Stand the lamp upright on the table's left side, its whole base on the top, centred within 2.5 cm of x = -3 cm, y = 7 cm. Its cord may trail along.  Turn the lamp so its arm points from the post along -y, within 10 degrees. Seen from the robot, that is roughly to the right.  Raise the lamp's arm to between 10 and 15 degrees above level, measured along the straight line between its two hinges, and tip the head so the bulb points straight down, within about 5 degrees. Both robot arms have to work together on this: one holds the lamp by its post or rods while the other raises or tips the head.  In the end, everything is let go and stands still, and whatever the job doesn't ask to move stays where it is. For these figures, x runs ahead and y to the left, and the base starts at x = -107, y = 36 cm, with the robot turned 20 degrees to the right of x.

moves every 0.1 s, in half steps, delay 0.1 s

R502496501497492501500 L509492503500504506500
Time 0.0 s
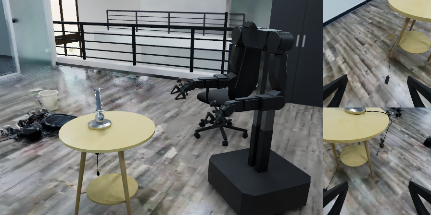C520 R518668780416551481471487595100e629646824 L565672654424555465467515593099e679646686

R503494503493486502500 L516482504502510513500
R505488515490474503476 L538468512504520525476
R512488519488462504476 L559454502501524532476
R513484535487452508487 L578440503500530540487
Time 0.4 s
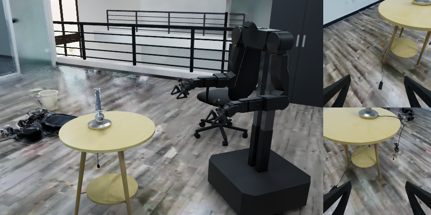C520 R520666776420548463455493589081e627644830 L569669658414545476477507597081e687645685

R513484535483446507500 L583432513501538549500
R510492542485444505500 L579438510501534543500
R509496539486444503500 L571452502500528534500
R503490533484444503500 L544460503501520526500
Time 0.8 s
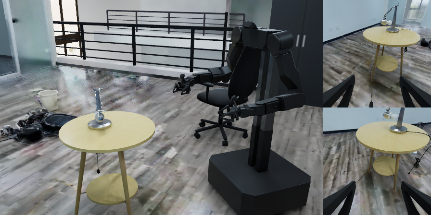C520 R526661779442534426421500562075e620634849 L584657663401514501501500600074e706639678

R501486528482444504500 L530476500501512515500
R500492530484446503500 L514486497499506508500
R501496532485448501500 L507498492
R501490528485452501500 L501496492
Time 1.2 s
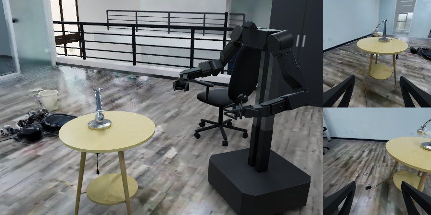C520 R531656781481518403402502520075e602620855 L589653664400504509509500600074e711635675

R497488525487456502500 L501496492
R500492517493466502500 L501496492
R499500515498476499500 L500496494
R500502513500488500500 L499496496
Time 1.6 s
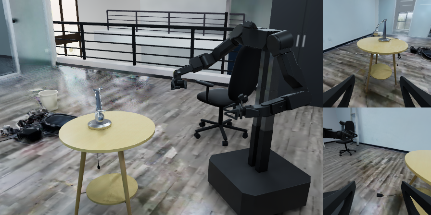C520 R533653784512506401401499488075e583607852 L589653664400504509509500600074e711635674

R494506511
R492496505
R491494507
R492492505
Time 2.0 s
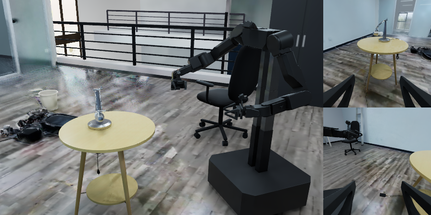C520 R534654784516508402401500484075e581605850 L589652663400504509509500600074e711635674

R492492505
R492492505e493488502
R494494504e493488502
R499504504
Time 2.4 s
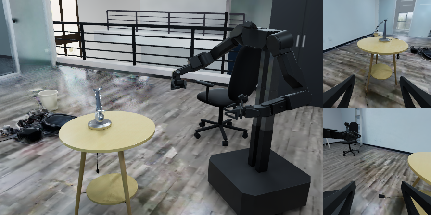C520 R532653785514506401401500486075e580604850 L590652663400504509509500600074e711635674

R502504501
hold
hold
hold
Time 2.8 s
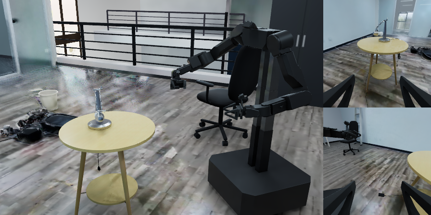C520 R532653785514507401401500486075e580604851 L590652663400504509509500600074e711635674

hold
hold
hold
hold
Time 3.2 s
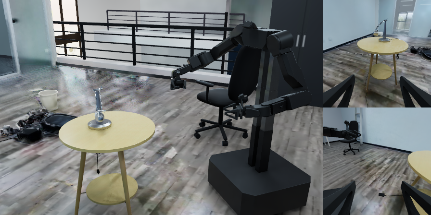C520 R532654785514508401401500486075e580604850 L590652663400504509509500600074e711635674

B504498502
B509496503
B513494505
B517492505
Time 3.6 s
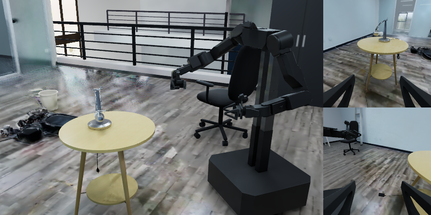C520 R532654785515508401401500485075e579604850 L589652663400504509509500600074e711635674

B518490506
B518490506
B518490506
B518490506
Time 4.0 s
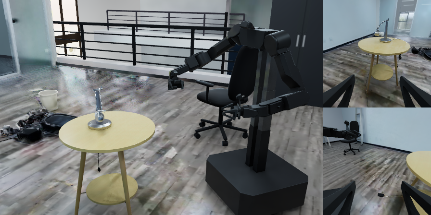C520 R527654783516508402401500484075e573604849 L586652662400504508508500600074e707635675

B518490505
B519490505
B519490506
B519490506
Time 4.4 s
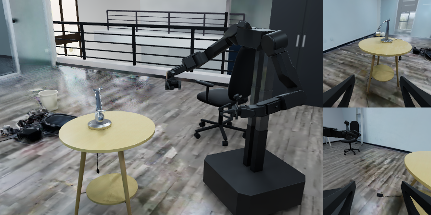C520 R522654782517508402401500483075e568604849 L582652662400504507507500600074e703635675

B519490506
B518490506
B518489506
B518489506
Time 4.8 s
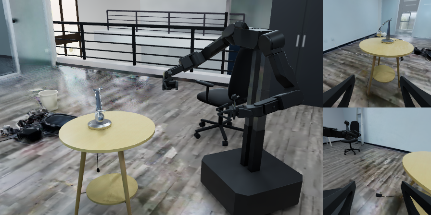C520 R517654781518508402402500482075e562604848 L578652661400504505505500600074e699635676

B518489506
B519490505
B519490506
B519490506
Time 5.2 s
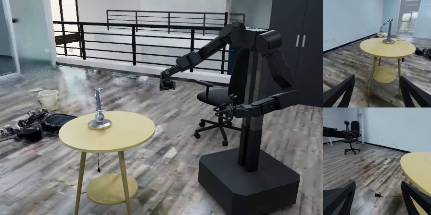C520 R512654779519508402402500481075e556604847 L574652661400504504504500600074e695635677

B518490506
B518490506
B518490506
B518490506
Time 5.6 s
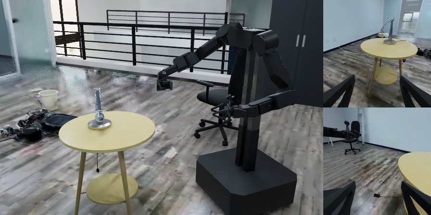C520 R506654778520508402402500480075e550604846 L571652660400504503503500600074e692635677

B518490506
B519490505
B519490505
B519490506
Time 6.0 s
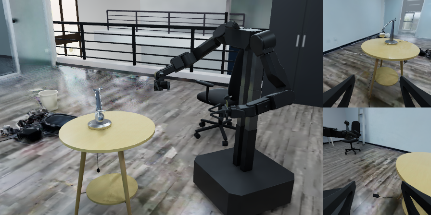C520 R501654776521508403402500479075e544604845 L567652659400504502502500600074e688635678

B518490506
B518490506
B518490506
B518490506
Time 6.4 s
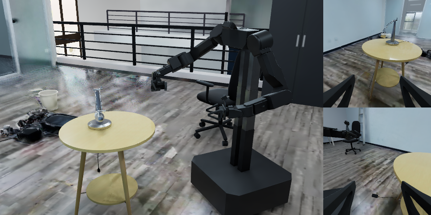C520 R496654775522508403403500477075e538604844 L563652658400504501501500600074e684635679

B518490506
B518489506
B518489506
B519489506
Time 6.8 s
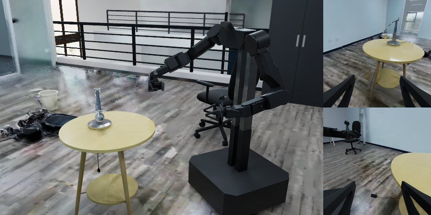C520 R491654773524508403403500476075e532604842 L560652657400504500500500600074e680635679

B519490506
B519490506
B519490506
B518490506
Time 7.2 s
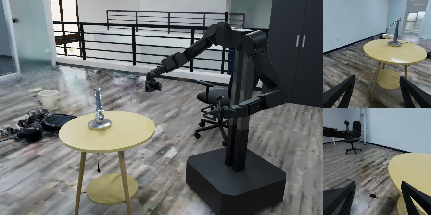C520 R486654771525508403403500475075e526604841 L556652656400504498498500600074e676635680

B518490505
B518490505
B518490506
B518490506
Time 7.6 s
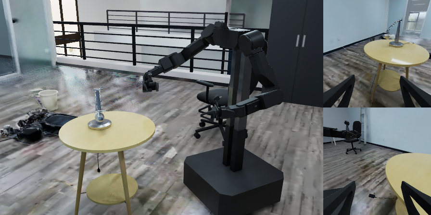C520 R481654769526508404403500474075e521604840 L552652655400504497497500600074e672635680

B518490506
B518490506
B518490506
B518490506
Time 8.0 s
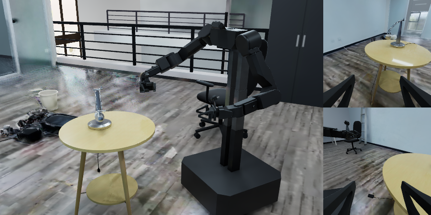C520 R476654768527508404404500473075e515604838 L548652654400504496496500600074e668635680

B518489506
B519489506
B519489505
B519490505
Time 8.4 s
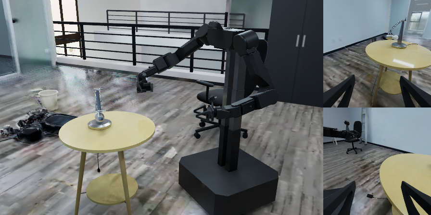C520 R471654766528508404404500472075e509604837 L545652653400504495495500600074e664635681

B518490506
B518490506
B518490506
B518490506
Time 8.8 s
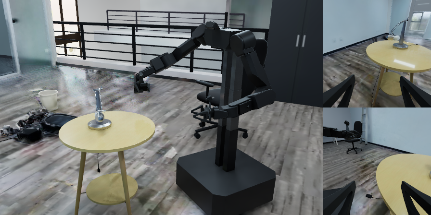C520 R466654764529508405404500471075e503604835 L541652652400504494494500600074e660635681

B518490506
B518490506
B518490506
B518490506
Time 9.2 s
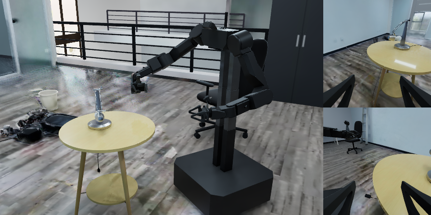C520 R461654762530508405405500470075e497604834 L538652651400504493493500600074e656635681

B518490506
B518489506
B518489506
B518489506
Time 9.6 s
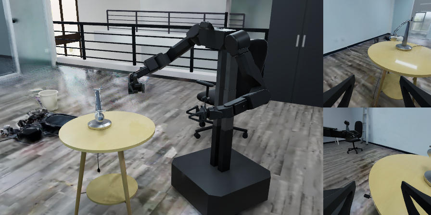C520 R457654759531508405405500469075e492604832 L534652649400504491491500600074e652635681

B519490506
B519490505
B519490505
B518490506
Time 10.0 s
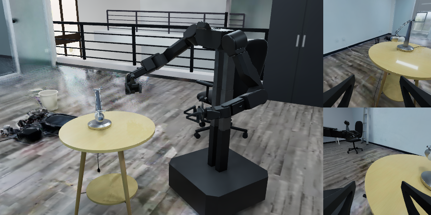C520 R452654757532508406405500467075e486604830 L530652648401504490490500600074e648635681

B518490506
B518490506
B518490506
B518490506
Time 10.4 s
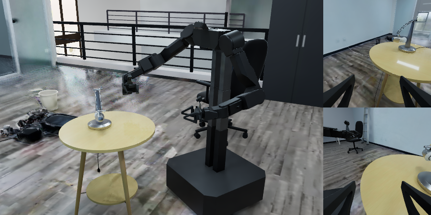C520 R447654755534508406406500466075e480604828 L527652647401504489489500599074e644635681

B518489506
B518489506
B518489506
B518490506
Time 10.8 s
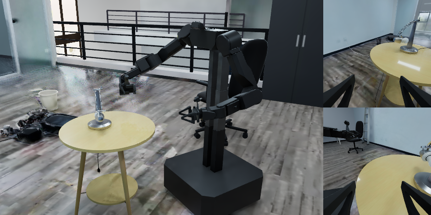C520 R442654753535508406406500465075e475604827 L523652646401504488488500599074e640635681

B518490505
B518490506
B518490506
B518490506
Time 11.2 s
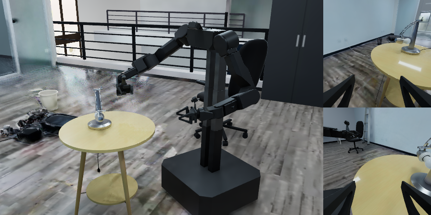C520 R437654751536508407407500464075e469604825 L520652644401504487487500599074e636635681

B518490506
B518490506
B518490506
B518489506
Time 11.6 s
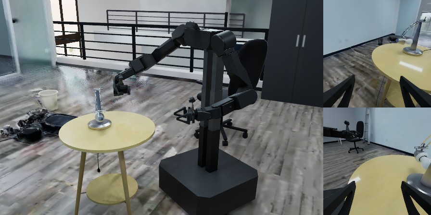C520 R432654748537508407407500463075e463604823 L516652643401504486486500599074e632635681

B518489505
B518489506
B518490506
B518490506
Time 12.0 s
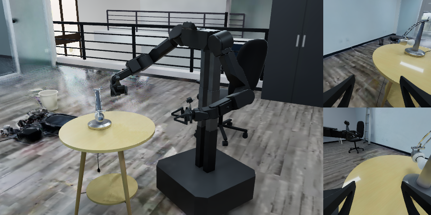C520 R428654746538508408407500462075e458604821 L513652641401504485485500599074e628635681

B518490506
B518490506
B519490505
B518490506
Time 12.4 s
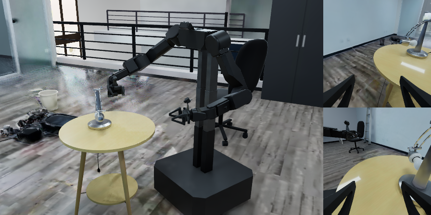C520 R423654743539508408408500461075e452604818 L509652640401504483483500599074e624635681

B518490506
B518489506
B518489506
B518489506
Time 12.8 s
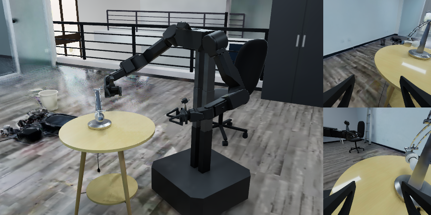C520 R418654741540508409408500460075e447604816 L506652638402504482482500598074e620635681

B518490506
B518490506
B518490506
B518490505
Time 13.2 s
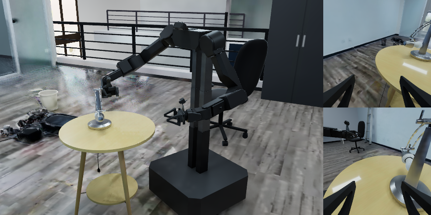C520 R414654738541508409409500459075e441604814 L502652637402504481481500598074e616635681

B518489505
B518489506
B518489506
B518490506
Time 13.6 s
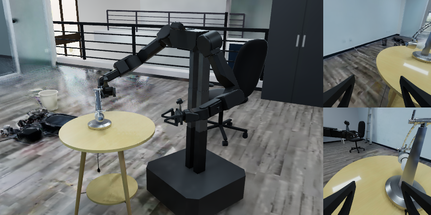C520 R409654735542508410409500458075e436604812 L499652635402504480480500598074e612635680

B518490506
B518490506
B518490506
B518490506
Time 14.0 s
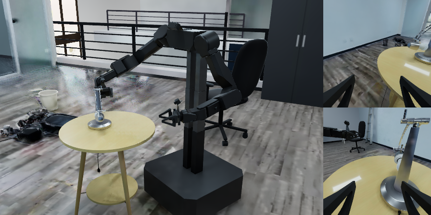C520 R404654733543508410410500457075e430604809 L495652633402504479479500598074e608635680

B518490506
B518490505
B518490505
B518489506
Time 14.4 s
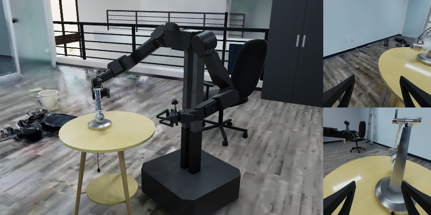C520 R400654730544508411410500456075e425604807 L492652632403504478478500597074e604635679

B518489506
B518489506
B518490506
B518490506
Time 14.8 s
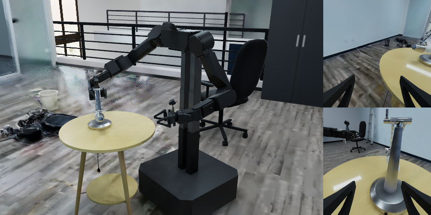C520 R395654727545508411411500455075e419604804 L488652630403504477477500597074e600635679

B518490506
B518490506
B518490506
B513492504
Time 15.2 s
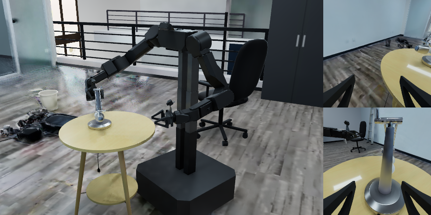C520 R391654724546508412411500454075e414604801 L485652628403504475475500597074e597635679

B509494502
B505496501
hold
hold
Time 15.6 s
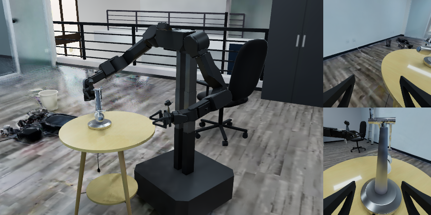C520 R388654723547508412412500453075e411604800 L483652627403504475475500597074e594635678

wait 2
R501500486498498499500
R503500474498496499500
R511502446500492500500
R516500425500490500500
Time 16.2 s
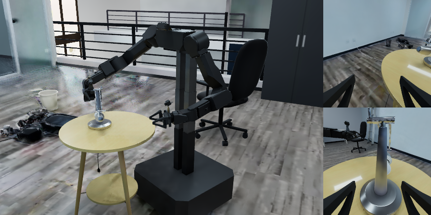C520 R388654720548507412412500452075e410604797 L483652627403504475475500597074e594635678

R525500417498492499477
R531502422500494500477
R534504434498498499487
R531496437e507516472
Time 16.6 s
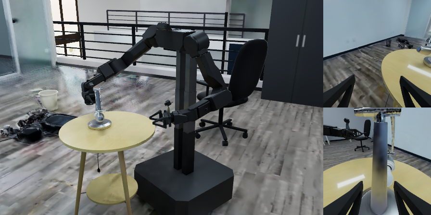C520 R394655706552509415415500447050e410606787 L483652627403504475475500597074e594635678

R527496455e505510481
R526504472
R517504486
R513500490
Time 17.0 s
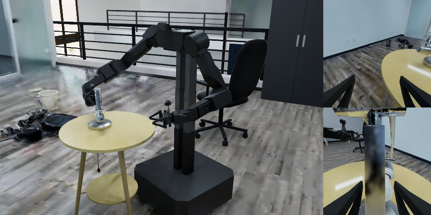C520 R397655698552508415414499448051e411608784 L483652627403504475475500597074e594635678

R509502495
R508502496
R508502496501498498460
R508502496501498498460
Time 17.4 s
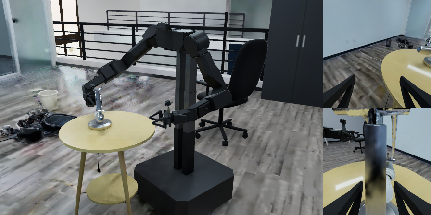C520 R397655698552508415415499448044e411608784 L483652627403504475475500597074e594635678

R505500497498500499462
R504500495497500500469
R504500495500500500469
R504500495500498500469
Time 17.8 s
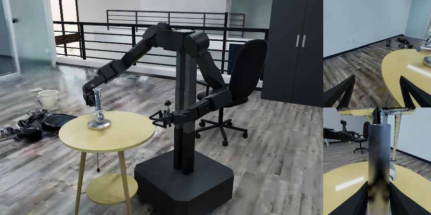C520 R398655698552507415415500448032e411608784 L483652627403504475475500597074e594635678

R503500497
R501500496
R503500497
R504500498
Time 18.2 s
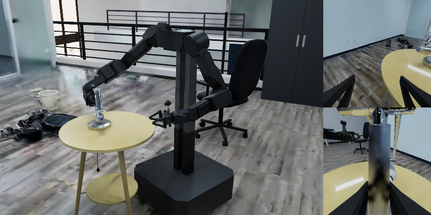C520 R398655698552506415415500448032e411608784 L483652627403504475475500597074e594635678

hold
hold
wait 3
R504500495500502500490
R505500494
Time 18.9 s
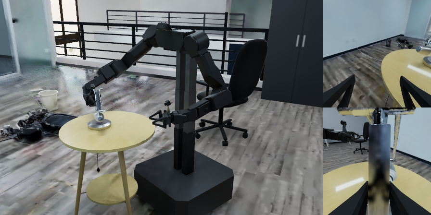C520 R398655698552507415415500448032e411609784 L483652627403504475475500597074e594635678

R512496489500508500490
R517498486498512499490
R526496485496514499490
R528494479497518497490
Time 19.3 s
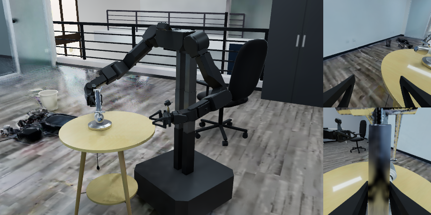C520 R399655695547509412412500453032e414613787 L483652627403504475475500597074e594635678

R534496474497518497490
R536494472496518499490
R537494471496520499490
R540494471496522499490
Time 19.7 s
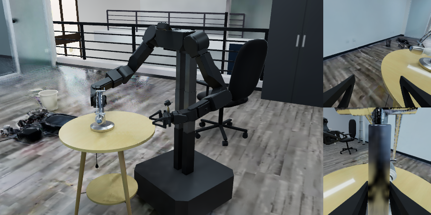C520 R404655688534509406406500466032e424623791 L483652627403504475475500597074e594635678

R540494471496524499490
R540494471496524499490
R543494466496524499490 B500499505
R552494458497520497490
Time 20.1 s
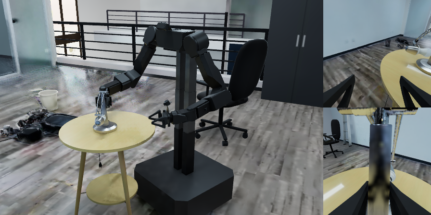C520 R409655683514508401401499486032e437633794 L482652628403504476476500597074e593635678

R553492463497520497490
R545492470498522499490
R543490470496522499490
R541490469496522499490
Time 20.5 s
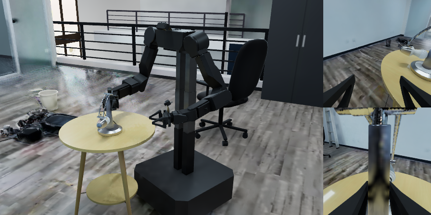C520 R418655674501508400400500499032e450641790 L482652627403504475475500597074e594635678

R500500500500500500490 B500500500
R500500500500500500490
R467510512508508509490
R450502513503518505490
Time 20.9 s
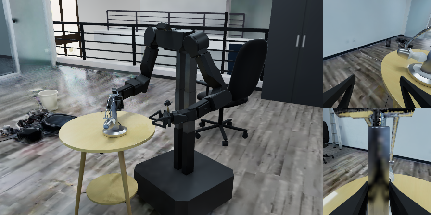C520 R424654670500507400400500500031e453642788 L482652627403504475475500597074e594635678

R475504518
R475504518
R475504518
R475504518
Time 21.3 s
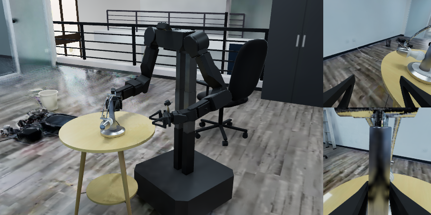C520 R422654669496508400400499504031e454643787 L482652627403504475475500597074e594635678

R476502517
R480504515
R484502510
R491502505
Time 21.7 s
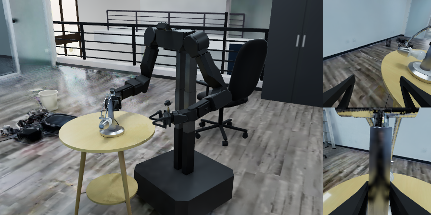C520 R420654671496508400400499504031e453642788 L483652627403504475475500597074e594635678

R496502502
hold
hold
hold
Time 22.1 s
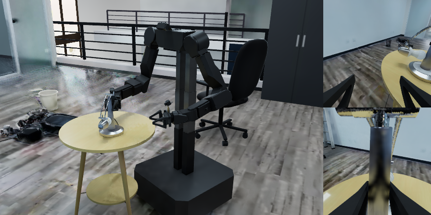C520 R419654671495508400400499505031e453642788 L483652627403504475475500597074e594635678

hold
hold
hold
hold
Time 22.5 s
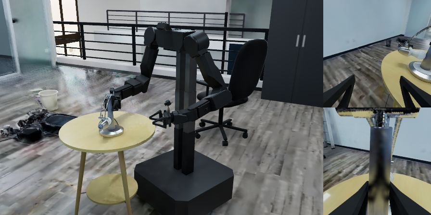C520 R419654671495508400400499505031e453642788 L483652627403504475475500597074e594635678

hold
hold
hold
hold
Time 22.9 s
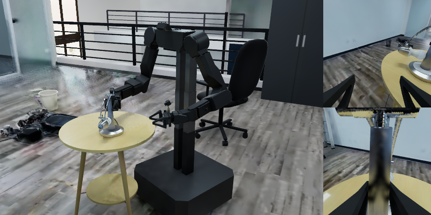C520 R419654671495508400400499505031e453642788 L483652627403504475475500597074e594635678

hold
hold
hold
hold
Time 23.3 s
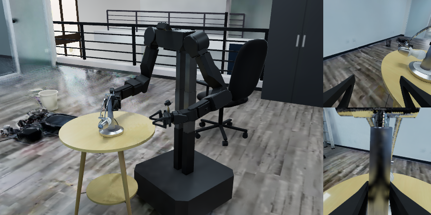C520 R419654671495508400400499505031e453642788 L483652627403504475475500597074e594635678

hold
hold
hold
hold
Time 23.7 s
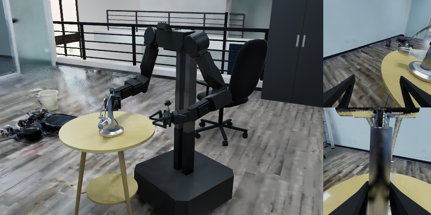C520 R419654671495508400400499505031e453642788 L483652627403504475475500597074e594635678

hold
hold
hold
hold
R501500498
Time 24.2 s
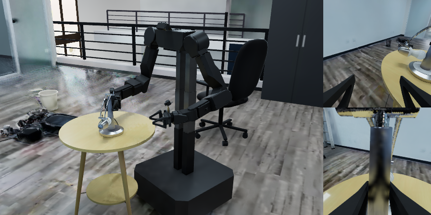C520 R419654671495508400400499505031e453642788 L483652627403504475475500597074e594635678

R504500498
R508500494500504500490
R510498490498508499490
R521496484498508499490
R532498480498508499490
R540498476498508499490
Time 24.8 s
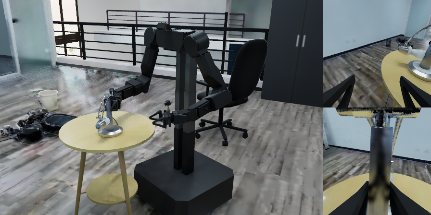C520 R417654670488508401401498512031e455643788 L483652627403504475475500597074e594635678

R546498473497508497490
R550496471497508497490
R555496468497508497490
R560496464498508496490
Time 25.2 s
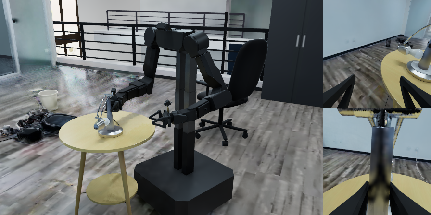C520 R418654669476508403403497524031e462646785 L482652627403504475475500597074e594635678

R566496461498508496490
R570496459495508496490
R575496456495508496490
R578496453497508495490
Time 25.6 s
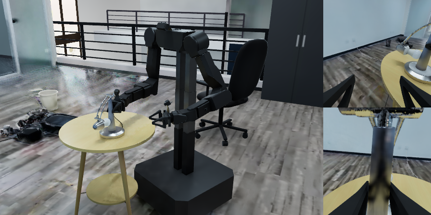C520 R421654665463507407407496537031e471648780 L482652627403504475475500597074e593635678

R579496451497508495490e546506466
R571496460497500495490e522502479
R569498461498496496490
R559496466497500495490
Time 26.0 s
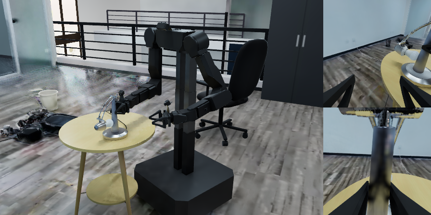C520 R426654661454507412411496546031e477649776 L482652627403504475475500597074e593635678

R558496464497502495490
R555496468497498495490e508500484
R558496467497496495490e500498487
R558496464497494497490
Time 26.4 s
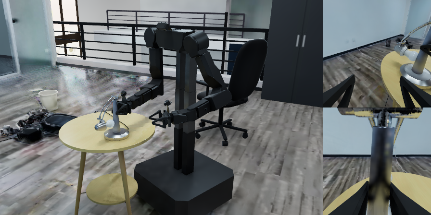C520 R428654660447507415415497553031e479649773 L482652627403504475475500597074e593635678

R555498465497496497490
R553498463498494496490
R553498466498494496490e497498485
R553498466498494496490e490498487
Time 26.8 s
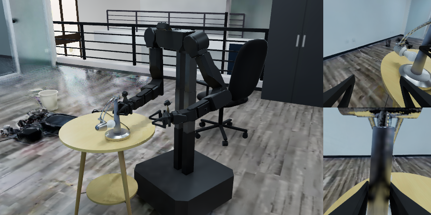C520 R429654658444506418417497556031e479649772 L482652627403504475475500597074e593635678

R551498467498488496490
R547498471498488496490
R544496474498488496490
R544496474498488496490
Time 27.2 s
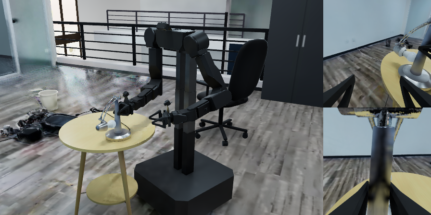C520 R430654658443506418418497557031e477648771 L482652627403504475475500597074e593635678

R544496474498488496490
R544496474498490496490
R544496474498490496490
R544496474498490496490
R544496474498490496490
R544496474498490496490
R544496474498488496490
R544496474498488496490
R544496474498490496490
R500500500500500500490
hold
R505500497
R508500494
R508498494500498500531
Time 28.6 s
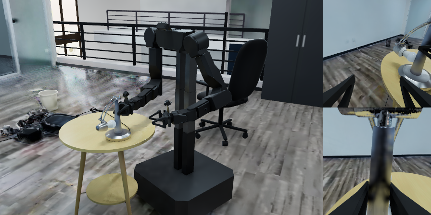C520 R430654658443506418418496557031e477648772 L482652627403504475475500597074e593635678

R509500495500498500531
R511498493498498499528
R509482492496498499509
R508482494
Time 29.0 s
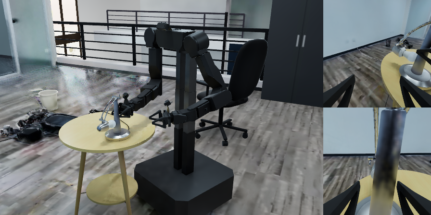C520 R430657658443509418418496557061e477648772 L482652627403504475475500597074e594635678

R505484494
R504488495
R504492495
R511492506497498500514
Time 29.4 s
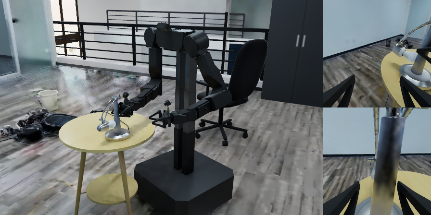C520 R430656658443508418418496557061e477648772 L482652627403504475475500597074e594635678

R517494517497500500514
R529500547501502498509 L497500503
R538504567e517502568 L494500508
R518506592506508492495e515500585 L474498528500498500500
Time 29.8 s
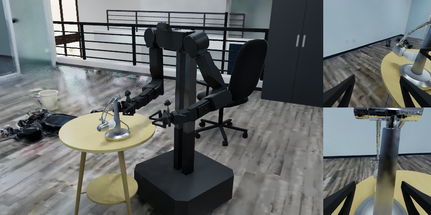C520 R434654662443507418418498557075e480649776 L482652627403504475475500597074e593635679

R496510603508514484494 L456498547500496500500
R465506611509524476500 L426490587503496505500
R439512621512530473500 L412488601502496504500
R421510627512534473500 L404482610502496507500
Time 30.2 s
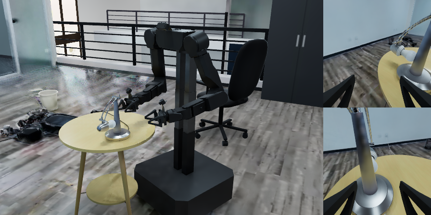C520 R433658681436522426425505566070e485649790 L474655636405507470470502595074e587640686

R424512627513536472500 L404480607502496507500
R427514626514534470500 L405478603504494508500
R427514624513534469500 L405480600502494507500
R421512627514534473500 L419482586503496505500
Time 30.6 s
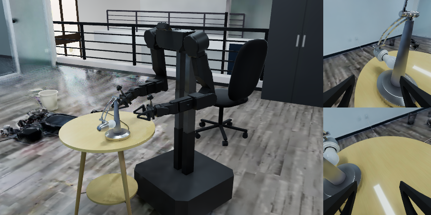C520 R419662705430546446445514582070e487647799 L457654656406506465465502594074e574646701

R424514627513534472500 L434488568
R424516627514534470500 L462498536e475504502
R421514627516536471500 L479504519500500500500e490502484
R418508622514534473500 L490504512
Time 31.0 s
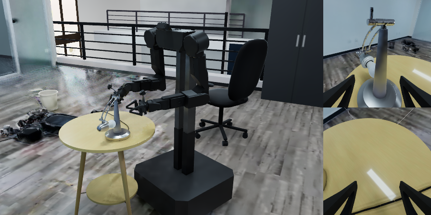C520 R407668730434568468469514594070e484646805 L446651667407503463463499593074e565648709

R416506618513534475500 L497506503
R416512625516534474500 L498506499
R420520626517534470500 L498504499e504500473
R425518617516532471500 L498504499e505500468
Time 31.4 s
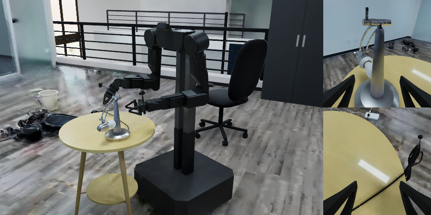C520 R394671752446584489494509599070e474643808 L446651668407503463462499593074e565648707

R431514603513530477500 L497504503
R450512573510522485500
R467510550508514491500
R482506524504506495500
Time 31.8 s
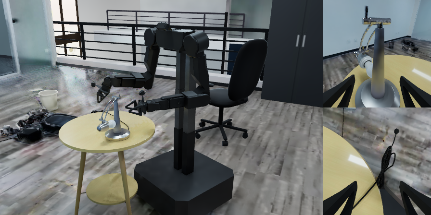C520 R384674769458591504511501599070e464640811 L446651668407503464464500593074e566648704

R489500514 Le503500484
R491498508 Le501500486
R491496508
R491496508 L503502497
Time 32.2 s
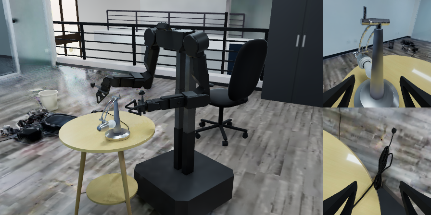C520 R383675770460591505512500599070e463640812 L445651668407503464464500593074e566648703

R491496508 L503502497
R492496506 L503502497
R496498505
hold
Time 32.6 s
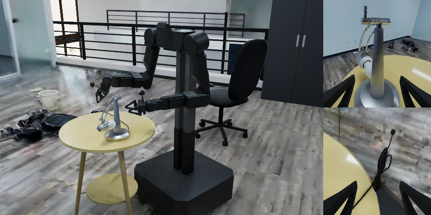C520 R382674771459591505512500599070e462640812 L446651668407503464464500593074e566648703

hold
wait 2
R493512505499506494500 L487498497500496500500
R490524510498512490500 L474498494500492500500
R476546519496524483500 L446496490502488501477
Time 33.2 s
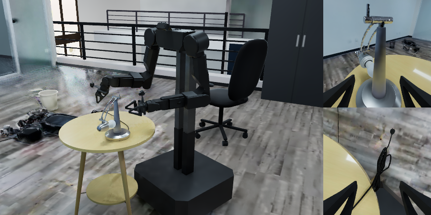C520 R381675772462592506515500599070e461640811 L445652666408504462462501592074e564648702

R473566524493532476500 L425494490503484503477e416508501
R471578526495532475500 L425494490503482503486e413504493
R478582521496528476500e457494464 L435498494500486500500
R490584512497516482500e470496473 L453506495501486498500
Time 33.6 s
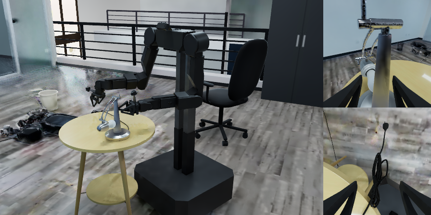C520 R374686776475597508534501594070e454639805 L434651662413503450450501587050e551649701

R493578512500506490500 L458504494503486500500
R500566510502502494500 L473500496503490500500e467496481
R503556503 L484500497e483498468
R506538492 L488496508
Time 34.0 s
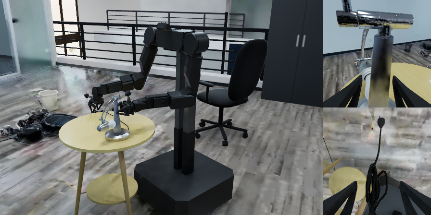C520 R371699780480597510539499592070e450639801 L427651660418504443443498582050e542649701

R508526491 L500504500
R505512491
R506508489 Le501498486
R505504488 Le501498486
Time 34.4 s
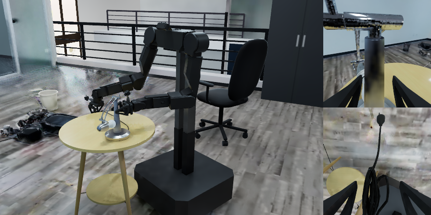C520 R371702780481598510539498592070e449639800 L427651661418504443443499582050e542649699

R506504489 L499496502
R505504488497500500460 L499498502500500500460
R506504489497500500460 L499498502502498501460
R505504491498500499460 L499498502500498500462
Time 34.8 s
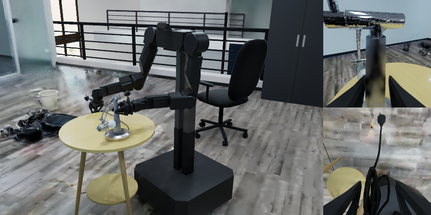C520 R371703780481598510540499592046e449639799 L427652660418504443443500582033e542649697

R501500496500500500465 L499500502500500500471
R498498499500500500480 L499498502500500500471
R498500499500500500481 L499500502500500500471
R500500500500500500481
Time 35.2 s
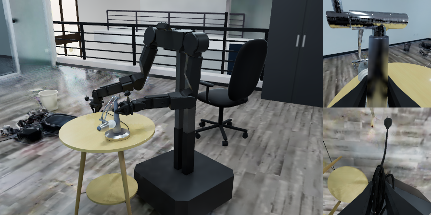C520 R372703779481598509540499592019e450639799 L427652660418504443443500582030e542649697

hold
R498494499500494500490
R497488497500488500490
R497472497502478501490
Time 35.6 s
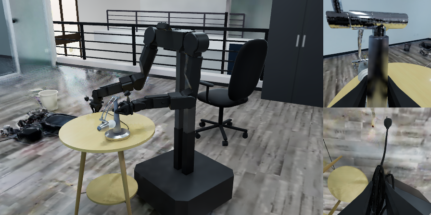C520 R372703778481598508538499593019e450639800 L427652660418504443443500582030e542649696

R496458492502470504490 Le502498473
R496440492503470513490 Le501496467
R495428491506474521490 L499496504
R503424487505478525490
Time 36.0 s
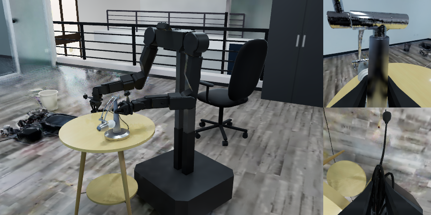C520 R371695775477597504522501598019e451638804 L426652660418504443443500582030e541648694

R508424481506480528490
R528438463505482525490 Le500496474
R544454443503482521490 Le500496472
R559474422499482517490
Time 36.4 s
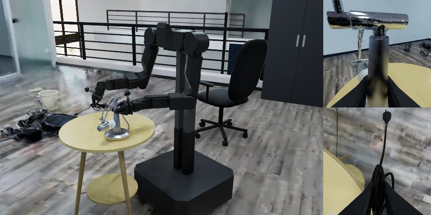C520 R373683771461592504510500599019e457639808 L427652661418504443443500582030e541648692

R570484415500482516490
R571486416500482516490
R569484417499482514490
R558486436500486510490 Le499496476
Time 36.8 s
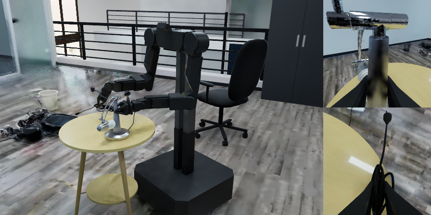C520 R385679755450587500500500600019e465643805 L427652661418504443443500582030e541648690

R545490452499490507490 Le499496473
R525494479501494506490
R516500490
R510502500
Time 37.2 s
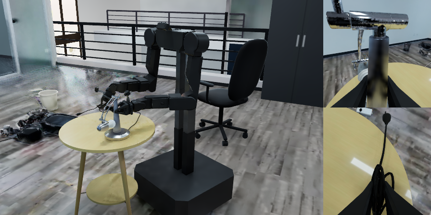C520 R391677747447584497494500600019e469645802 L427652661418504443443500582030e541648688

R510500500
R509500502
R509502502
R507502501
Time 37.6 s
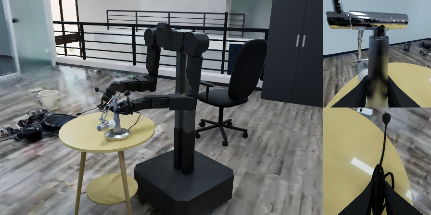C520 R391677747446584497494500600019e469645802 L427652661418504443443500582030e541648688

hold
hold
hold
hold
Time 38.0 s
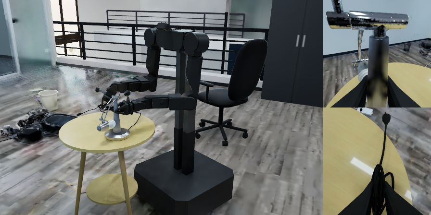C520 R392677747446584497494500600019e470645802 L427652661418504443443500582030e541648687

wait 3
R501506498 L501498498
R503512500500500497490 L503496500500504500490
R507528498501500493490 L507492498500516500490
R510538498502500491490 L513488497499526502490
R513544497502500488538 L515488494499536502490
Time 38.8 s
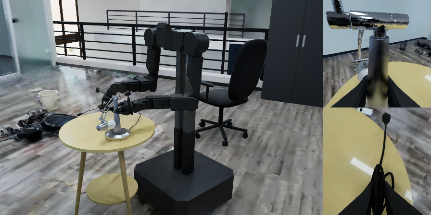C520 R392679746447585497494500600019e470645802 L427652661413505450450499587030e544647683

R511540496500500490538 L516488490499542502490
R504526498501500493532 L517488486496544502490
R504518498499502494512 L517490483496544502490
R501502498 L516490484496544502490
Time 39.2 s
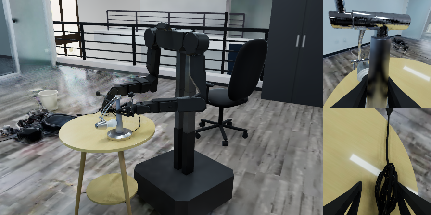C520 R394684746450587497493499600055e471645801 L430652662402505481481498598030e554642667

R501494498 L514490483496544502490
R503462500 L512490482496544502490
R506434499 L511490480496544502490
R505414488493490515514 L511490478496542502490
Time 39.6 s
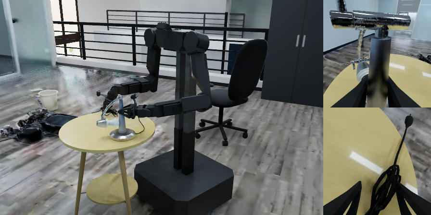C520 R397682746454589498495500600055e471645801 L435651662401504516516498599030e557633650

R503414487489482522514 L509492476496544502490
R510436475481468539509 L505492478496544502490
R508450462471458554500 L499492476496542502490
R524470465473452555500 L494494479496540502490
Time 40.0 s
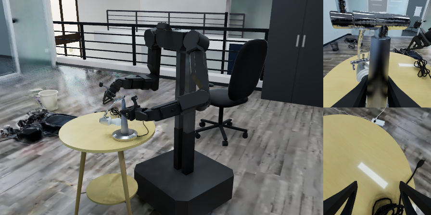C520 R397666740436573478476509597069e474643808 L439651662413503550550498587030e551622637

R516474464472450560500 L491494482497540500490
R513476462470450561500 L486498483499530502490
R511486465473450558500 L480500486499522502490
R516508464471462536500 L481502495499512502490
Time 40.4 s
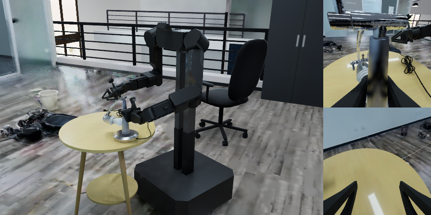C520 R401655728427526437437510577069e479638822 L441651661431504572572499569030e539614630

R515514463466472516500 L483504496
R525516448457488480500 L487504500
R526512436448498452500 L487502500
R537502424442502442500 L486502499
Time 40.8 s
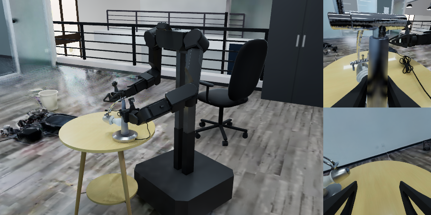C520 R407656719438503422426531560069e477638822 L440651660434503575575500566029e535612630

R538506425441502436500 L487502500
R538504425442502435500 L487502500
R537506427444504433500e564528410 L490502500
R535506426446504437500e557522412 L494502501
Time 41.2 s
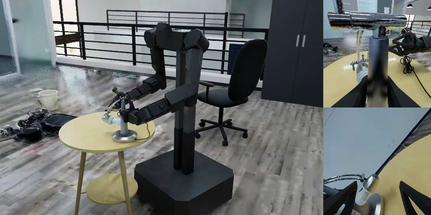C520 R417656705438499422455582536069e487644807 L439651660434503575575500566029e534612630

R531508427449506442500 L497502500
R526524431467502462500
R525536429481502476500
R523552428491500485500e470508452
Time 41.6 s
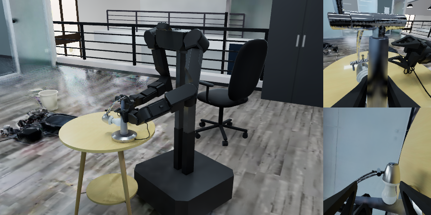C520 R424657691435497424486599507069e496648792 L439651660434503575575500566029e534612630

R523556428498500493500e453508456
R520552438503494500500
R510550456
R504534477
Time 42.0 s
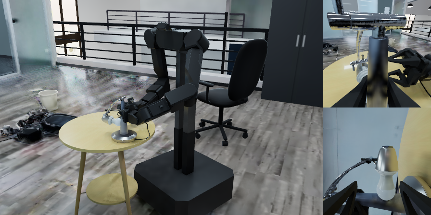C520 R429665679435496424490599503069e492649784 L439651660433503575575500567029e534612630

R501518483e468500494
R496504492e469500503
R492502494
R487506503
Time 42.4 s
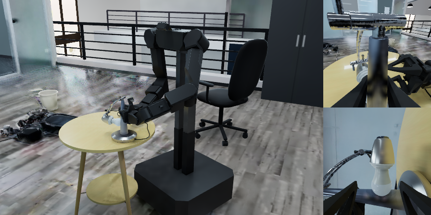C520 R432667675436497423491600503069e489649782 L439651660433503575575500567029e534612630

R486506504
R486506504
R486504504
R487502503
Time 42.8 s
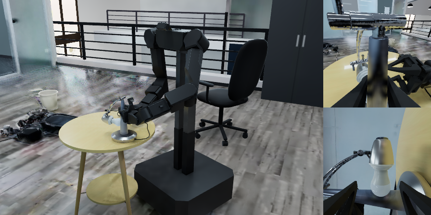C520 R431667676436497423491599504069e488649782 L439651660433503575575500567029e534612630

R493500502
hold
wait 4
R489502491500500497500
R477504484
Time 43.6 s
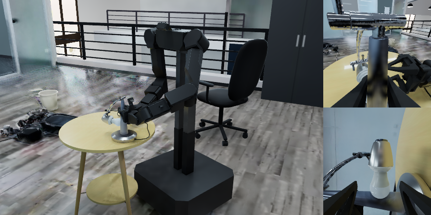C520 R430668676436497423491600504069e486649782 L439651660433503575575500567030e534612630

R460502464498500496500
R449500452e439496455
R453498450e436494455
R470498449
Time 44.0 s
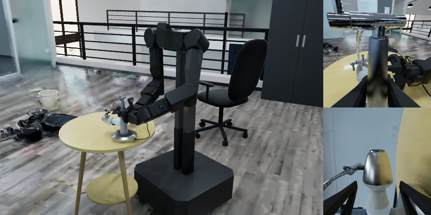C520 R421668669435498424494600503069e480649776 L439651660433503575575500567030e534612630

R486508470
R497508482
R502504491
R505498491e488498498
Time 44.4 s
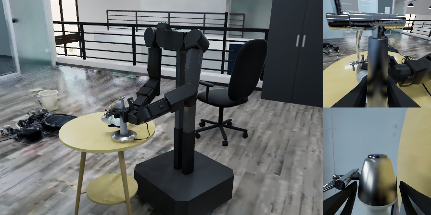C520 R417669665436499423493600504069e473648772 L438651660433503574574501567029e534612630

R506496492e491498498
R506496492
R503498497500498500460
R503498497500498500460
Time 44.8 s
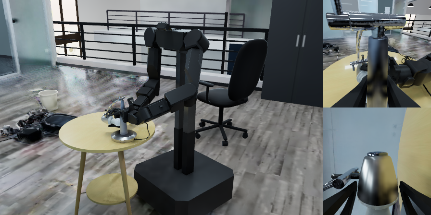C520 R418669664436499424494600503063e472648771 L438651660433503574574501567029e534612630

R501500498500500500460
R501498498500500500460
R501500498500500500460
R496496502503500505490 L500500500501502498490
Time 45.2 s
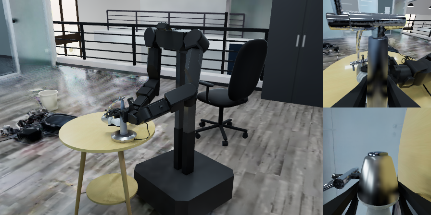C520 R418668664436498424494600503058e472648771 L438651660433503574574501567029e534612630

R492492506504502511490
R478482518511506525490 L501502498500506500490
R469476529516510534490 L502502501500510500490
R462470536521512538490e462494533 L499502502498512499490
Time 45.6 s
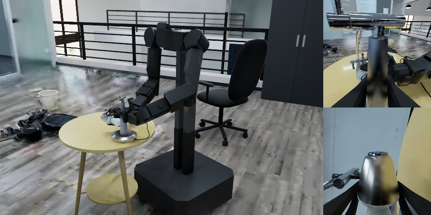C520 R416667666434495425483598509058e470648773 L439651660435502576576501565029e533611630

R460464539522512542490e461492538 L499502502498514499490
R461458541526510544490 L497502503498514499490
R466456542525512542490 L495502503500514497490
R469452544525514542490 L496502505501514498490
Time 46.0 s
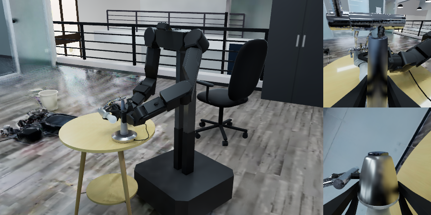C520 R410660672431487429457586527058e464646779 L439651659443503582582501557029e527607629

R473450548525514539490 L496502507500514500490
R480448546526514537490 L498502509500514500490
R485448547528514539490 L500502510500514497490
R487446547529514537490 L498502512500516497490
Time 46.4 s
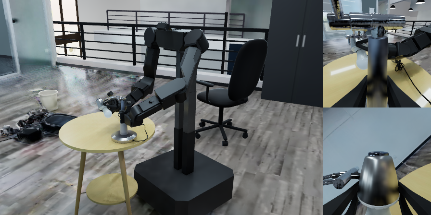C520 R405650679429480432438563547058e461645785 L439651659450502587587501550029e520603629

R490444546530514535490 L497502510501516498490
R496442543527512533490 L500502510500514497490
R497440539526512532490e498494534 L500502510498512499490
R502446533523510529490e500494528 L501500506500512500490
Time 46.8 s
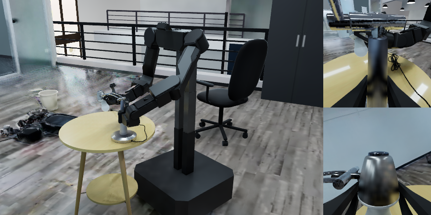C520 R404640685429477433430533563058e458644791 L439651659458503591591501542029e512600630

R501452530518510522490 L501502506501512498490
R500456526516508521490 L501504506500510497490
R501460521513506519490 L501504506498508499490
R502464517511504515490 L502502504498506499490
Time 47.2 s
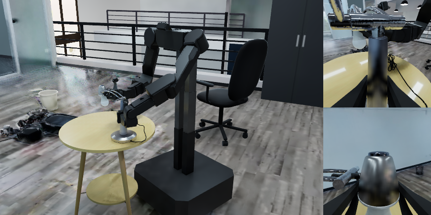C520 R405633689429477434430512571058e457643794 L439651660464502593593501536029e507598632

R503468515508504512490 L503504503
R503472513505504512490 L503502503498504499490
R503474513505504509490 Le482484503
R502478510504502508490 L502502501498504499490e479480503
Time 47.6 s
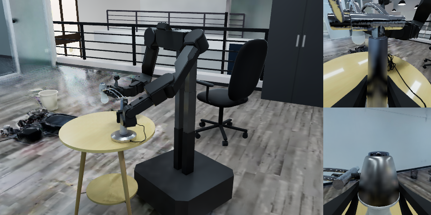C520 R405630690429477434432502573058e455642796 L439651661466501594594501534029e506597633

R502480507502502507490 L504504501497506497490
R501484506
R502486504
R501490506
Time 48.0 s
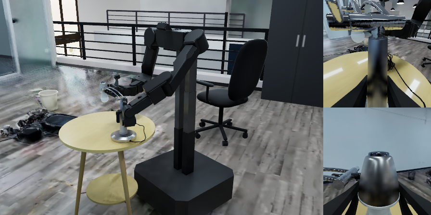C520 R405628691428477434433499574058e455642797 L439651661468503595595501532029e503595633

R499492504
R499496504
R498498506
R498498506
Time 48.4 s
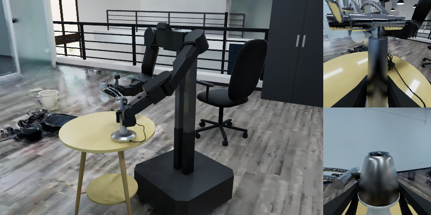C520 R405628691428477434433499574058e455642797 L439651661468503595595501532029e503594633

R498498506
R498498506
R498498506
R498498506
R497496503
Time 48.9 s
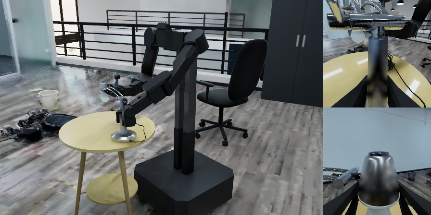C520 R405628691429476434433499574058e455642797 L439651661468503595595501532029e502594633

R497496503
R497496503
R497496503
R497496503
R497496503
R499496502
R499496502
R499496502
R499496502
R500490500496500499490
R504482498494500495490
R504480498494500498490
R505480497494500498490
R505482497493500499490
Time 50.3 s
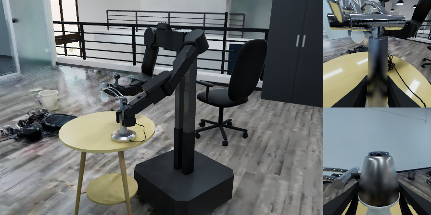C520 R405628692428477434432499574058e455642797 L439651661469502595595501531029e502594633

R505480497493500499490
R505482497493500499490
R505482497493500499490
R504488498493500499490 L501500496
R503496500494500501490
R501496498 L503502497
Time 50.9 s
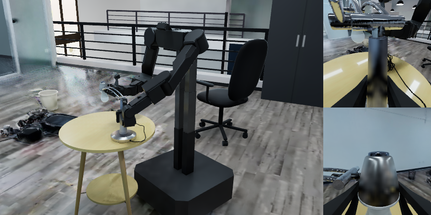C520 R405628692428477434432500574058e455642797 L439651662469502595595501531029e502594633

R501494496 L501504496
R501494496 L501504496
R501494496 L501504496
R501494496 L501504496
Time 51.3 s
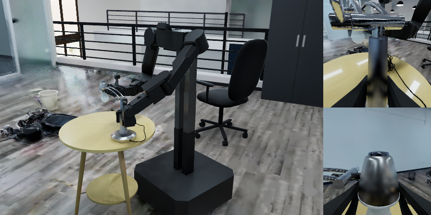C520 R405628692428476434432500574058e455642797 L439651662469501595595501531029e502594633

R501494496 L501502496
R501494496 L501504496
R501494496 L501504496
R501494496 L501504496
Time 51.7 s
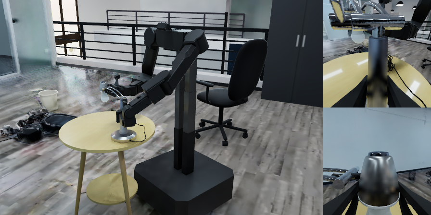C520 R405628692428476434432500574058e455642797 L439651662469501595595501531029e501593633

R501496496 L501502496e507506498
R501496496 L501504496e507506498
R501494496 L499498494
R501496496 L501500493
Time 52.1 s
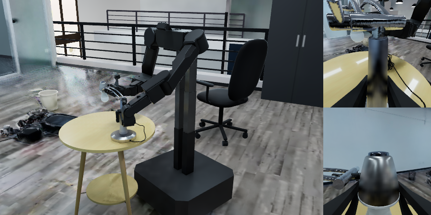C520 R405628692428476434432500574058e455642797 L439651662469503595595501531029e501593634

R501496496 L502500494
R501496496 L502500494
R501496496 L502500494
R500496497498500499521 L502500494498500499540
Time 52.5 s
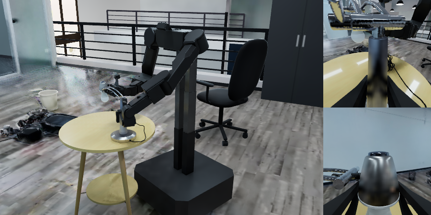C520 R405628692428476435432501574058e455642797 L439651662469502595595501531029e501593633

R500496497498500499521 L501500496498500499540
R500496497499500502519 L501500498500500500538
R508506491 L492492519503504503518
R509508489 L490492525503506503500
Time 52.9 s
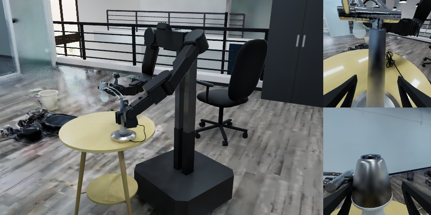C520 R404627693427474437434502575076e456642797 L441653658466504594594499534069e502593633

R506508492 L492494522503506503500
R507508495 L492492516
R507508495 L495494509
R510512500 L502494494500496500500
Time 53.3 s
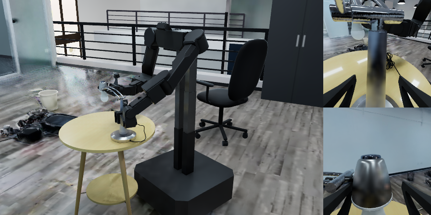C520 R404627693427474436434502575076e456642797 L440652660468503595595500532070e502593633

R515514504 L510498482500490500500
R531524523 L524496455502478501500
R547534541 L537498424503466500500
R566544562 L549502416503464500500
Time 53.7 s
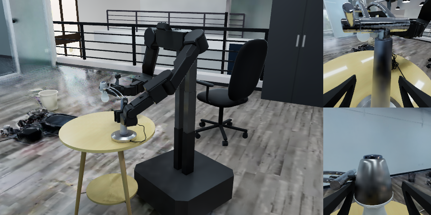C520 R407627694428473436433502574077e458642799 L439650656460504591591502540070e506592630

R570544573505502497500 L547506427501466498500
R559536569505502497500 L532500454503478500500
R551530560 L521498471504488501500e547514490
R530520543 L510502488503494500500e525514498
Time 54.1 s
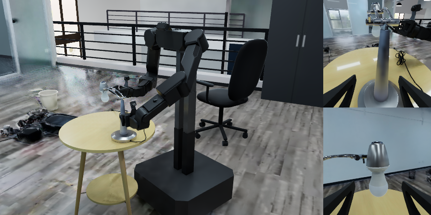C520 R420633704428474436433503574077e467642809 L447651643443505582582501557070e521593623

R516516528 L504502495504494501500
R502510517 L507506498
R500510516 L507504498
R500512516 L507504498
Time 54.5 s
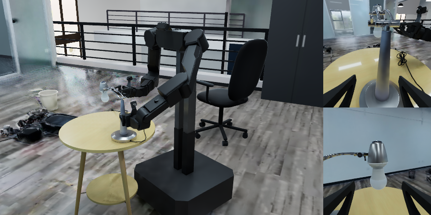C520 R423634707428474436433504574077e470641812 L446650643442504581581501558070e523594623

R499512514 L506504499
R499512514 L506504499
R499512514 L505502497
R501510511 L505502497
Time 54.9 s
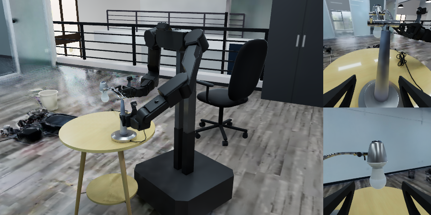C520 R423635708428475436433503574077e470641812 L447651643441503581581500559070e523595623

R498504506 L503502497
R497502503
hold
hold
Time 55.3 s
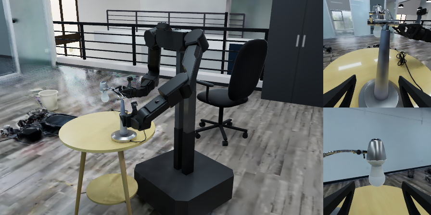C520 R424636708428475436433503574077e471641813 L447651643441503581581500559070e524595623

hold
hold
hold
hold
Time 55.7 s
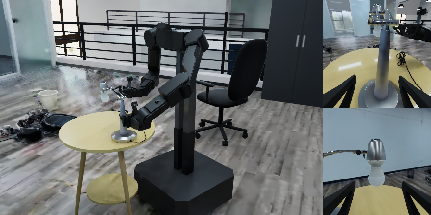C520 R424636708428475436433503574077e471641813 L447651643441503581581500559070e524595623

hold
hold
hold
hold
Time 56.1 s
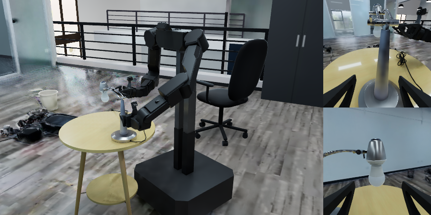C520 R424636708428475436433503574077e471641813 L447651643441503581581500559070e524595623

hold
hold
hold
hold
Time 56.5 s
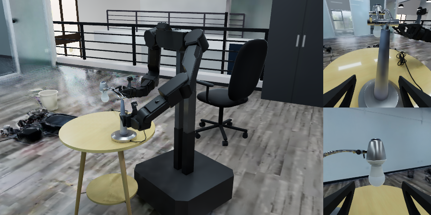C520 R424636708428475436433503574077e471641813 L447651643441503581581500559070e524595623

done
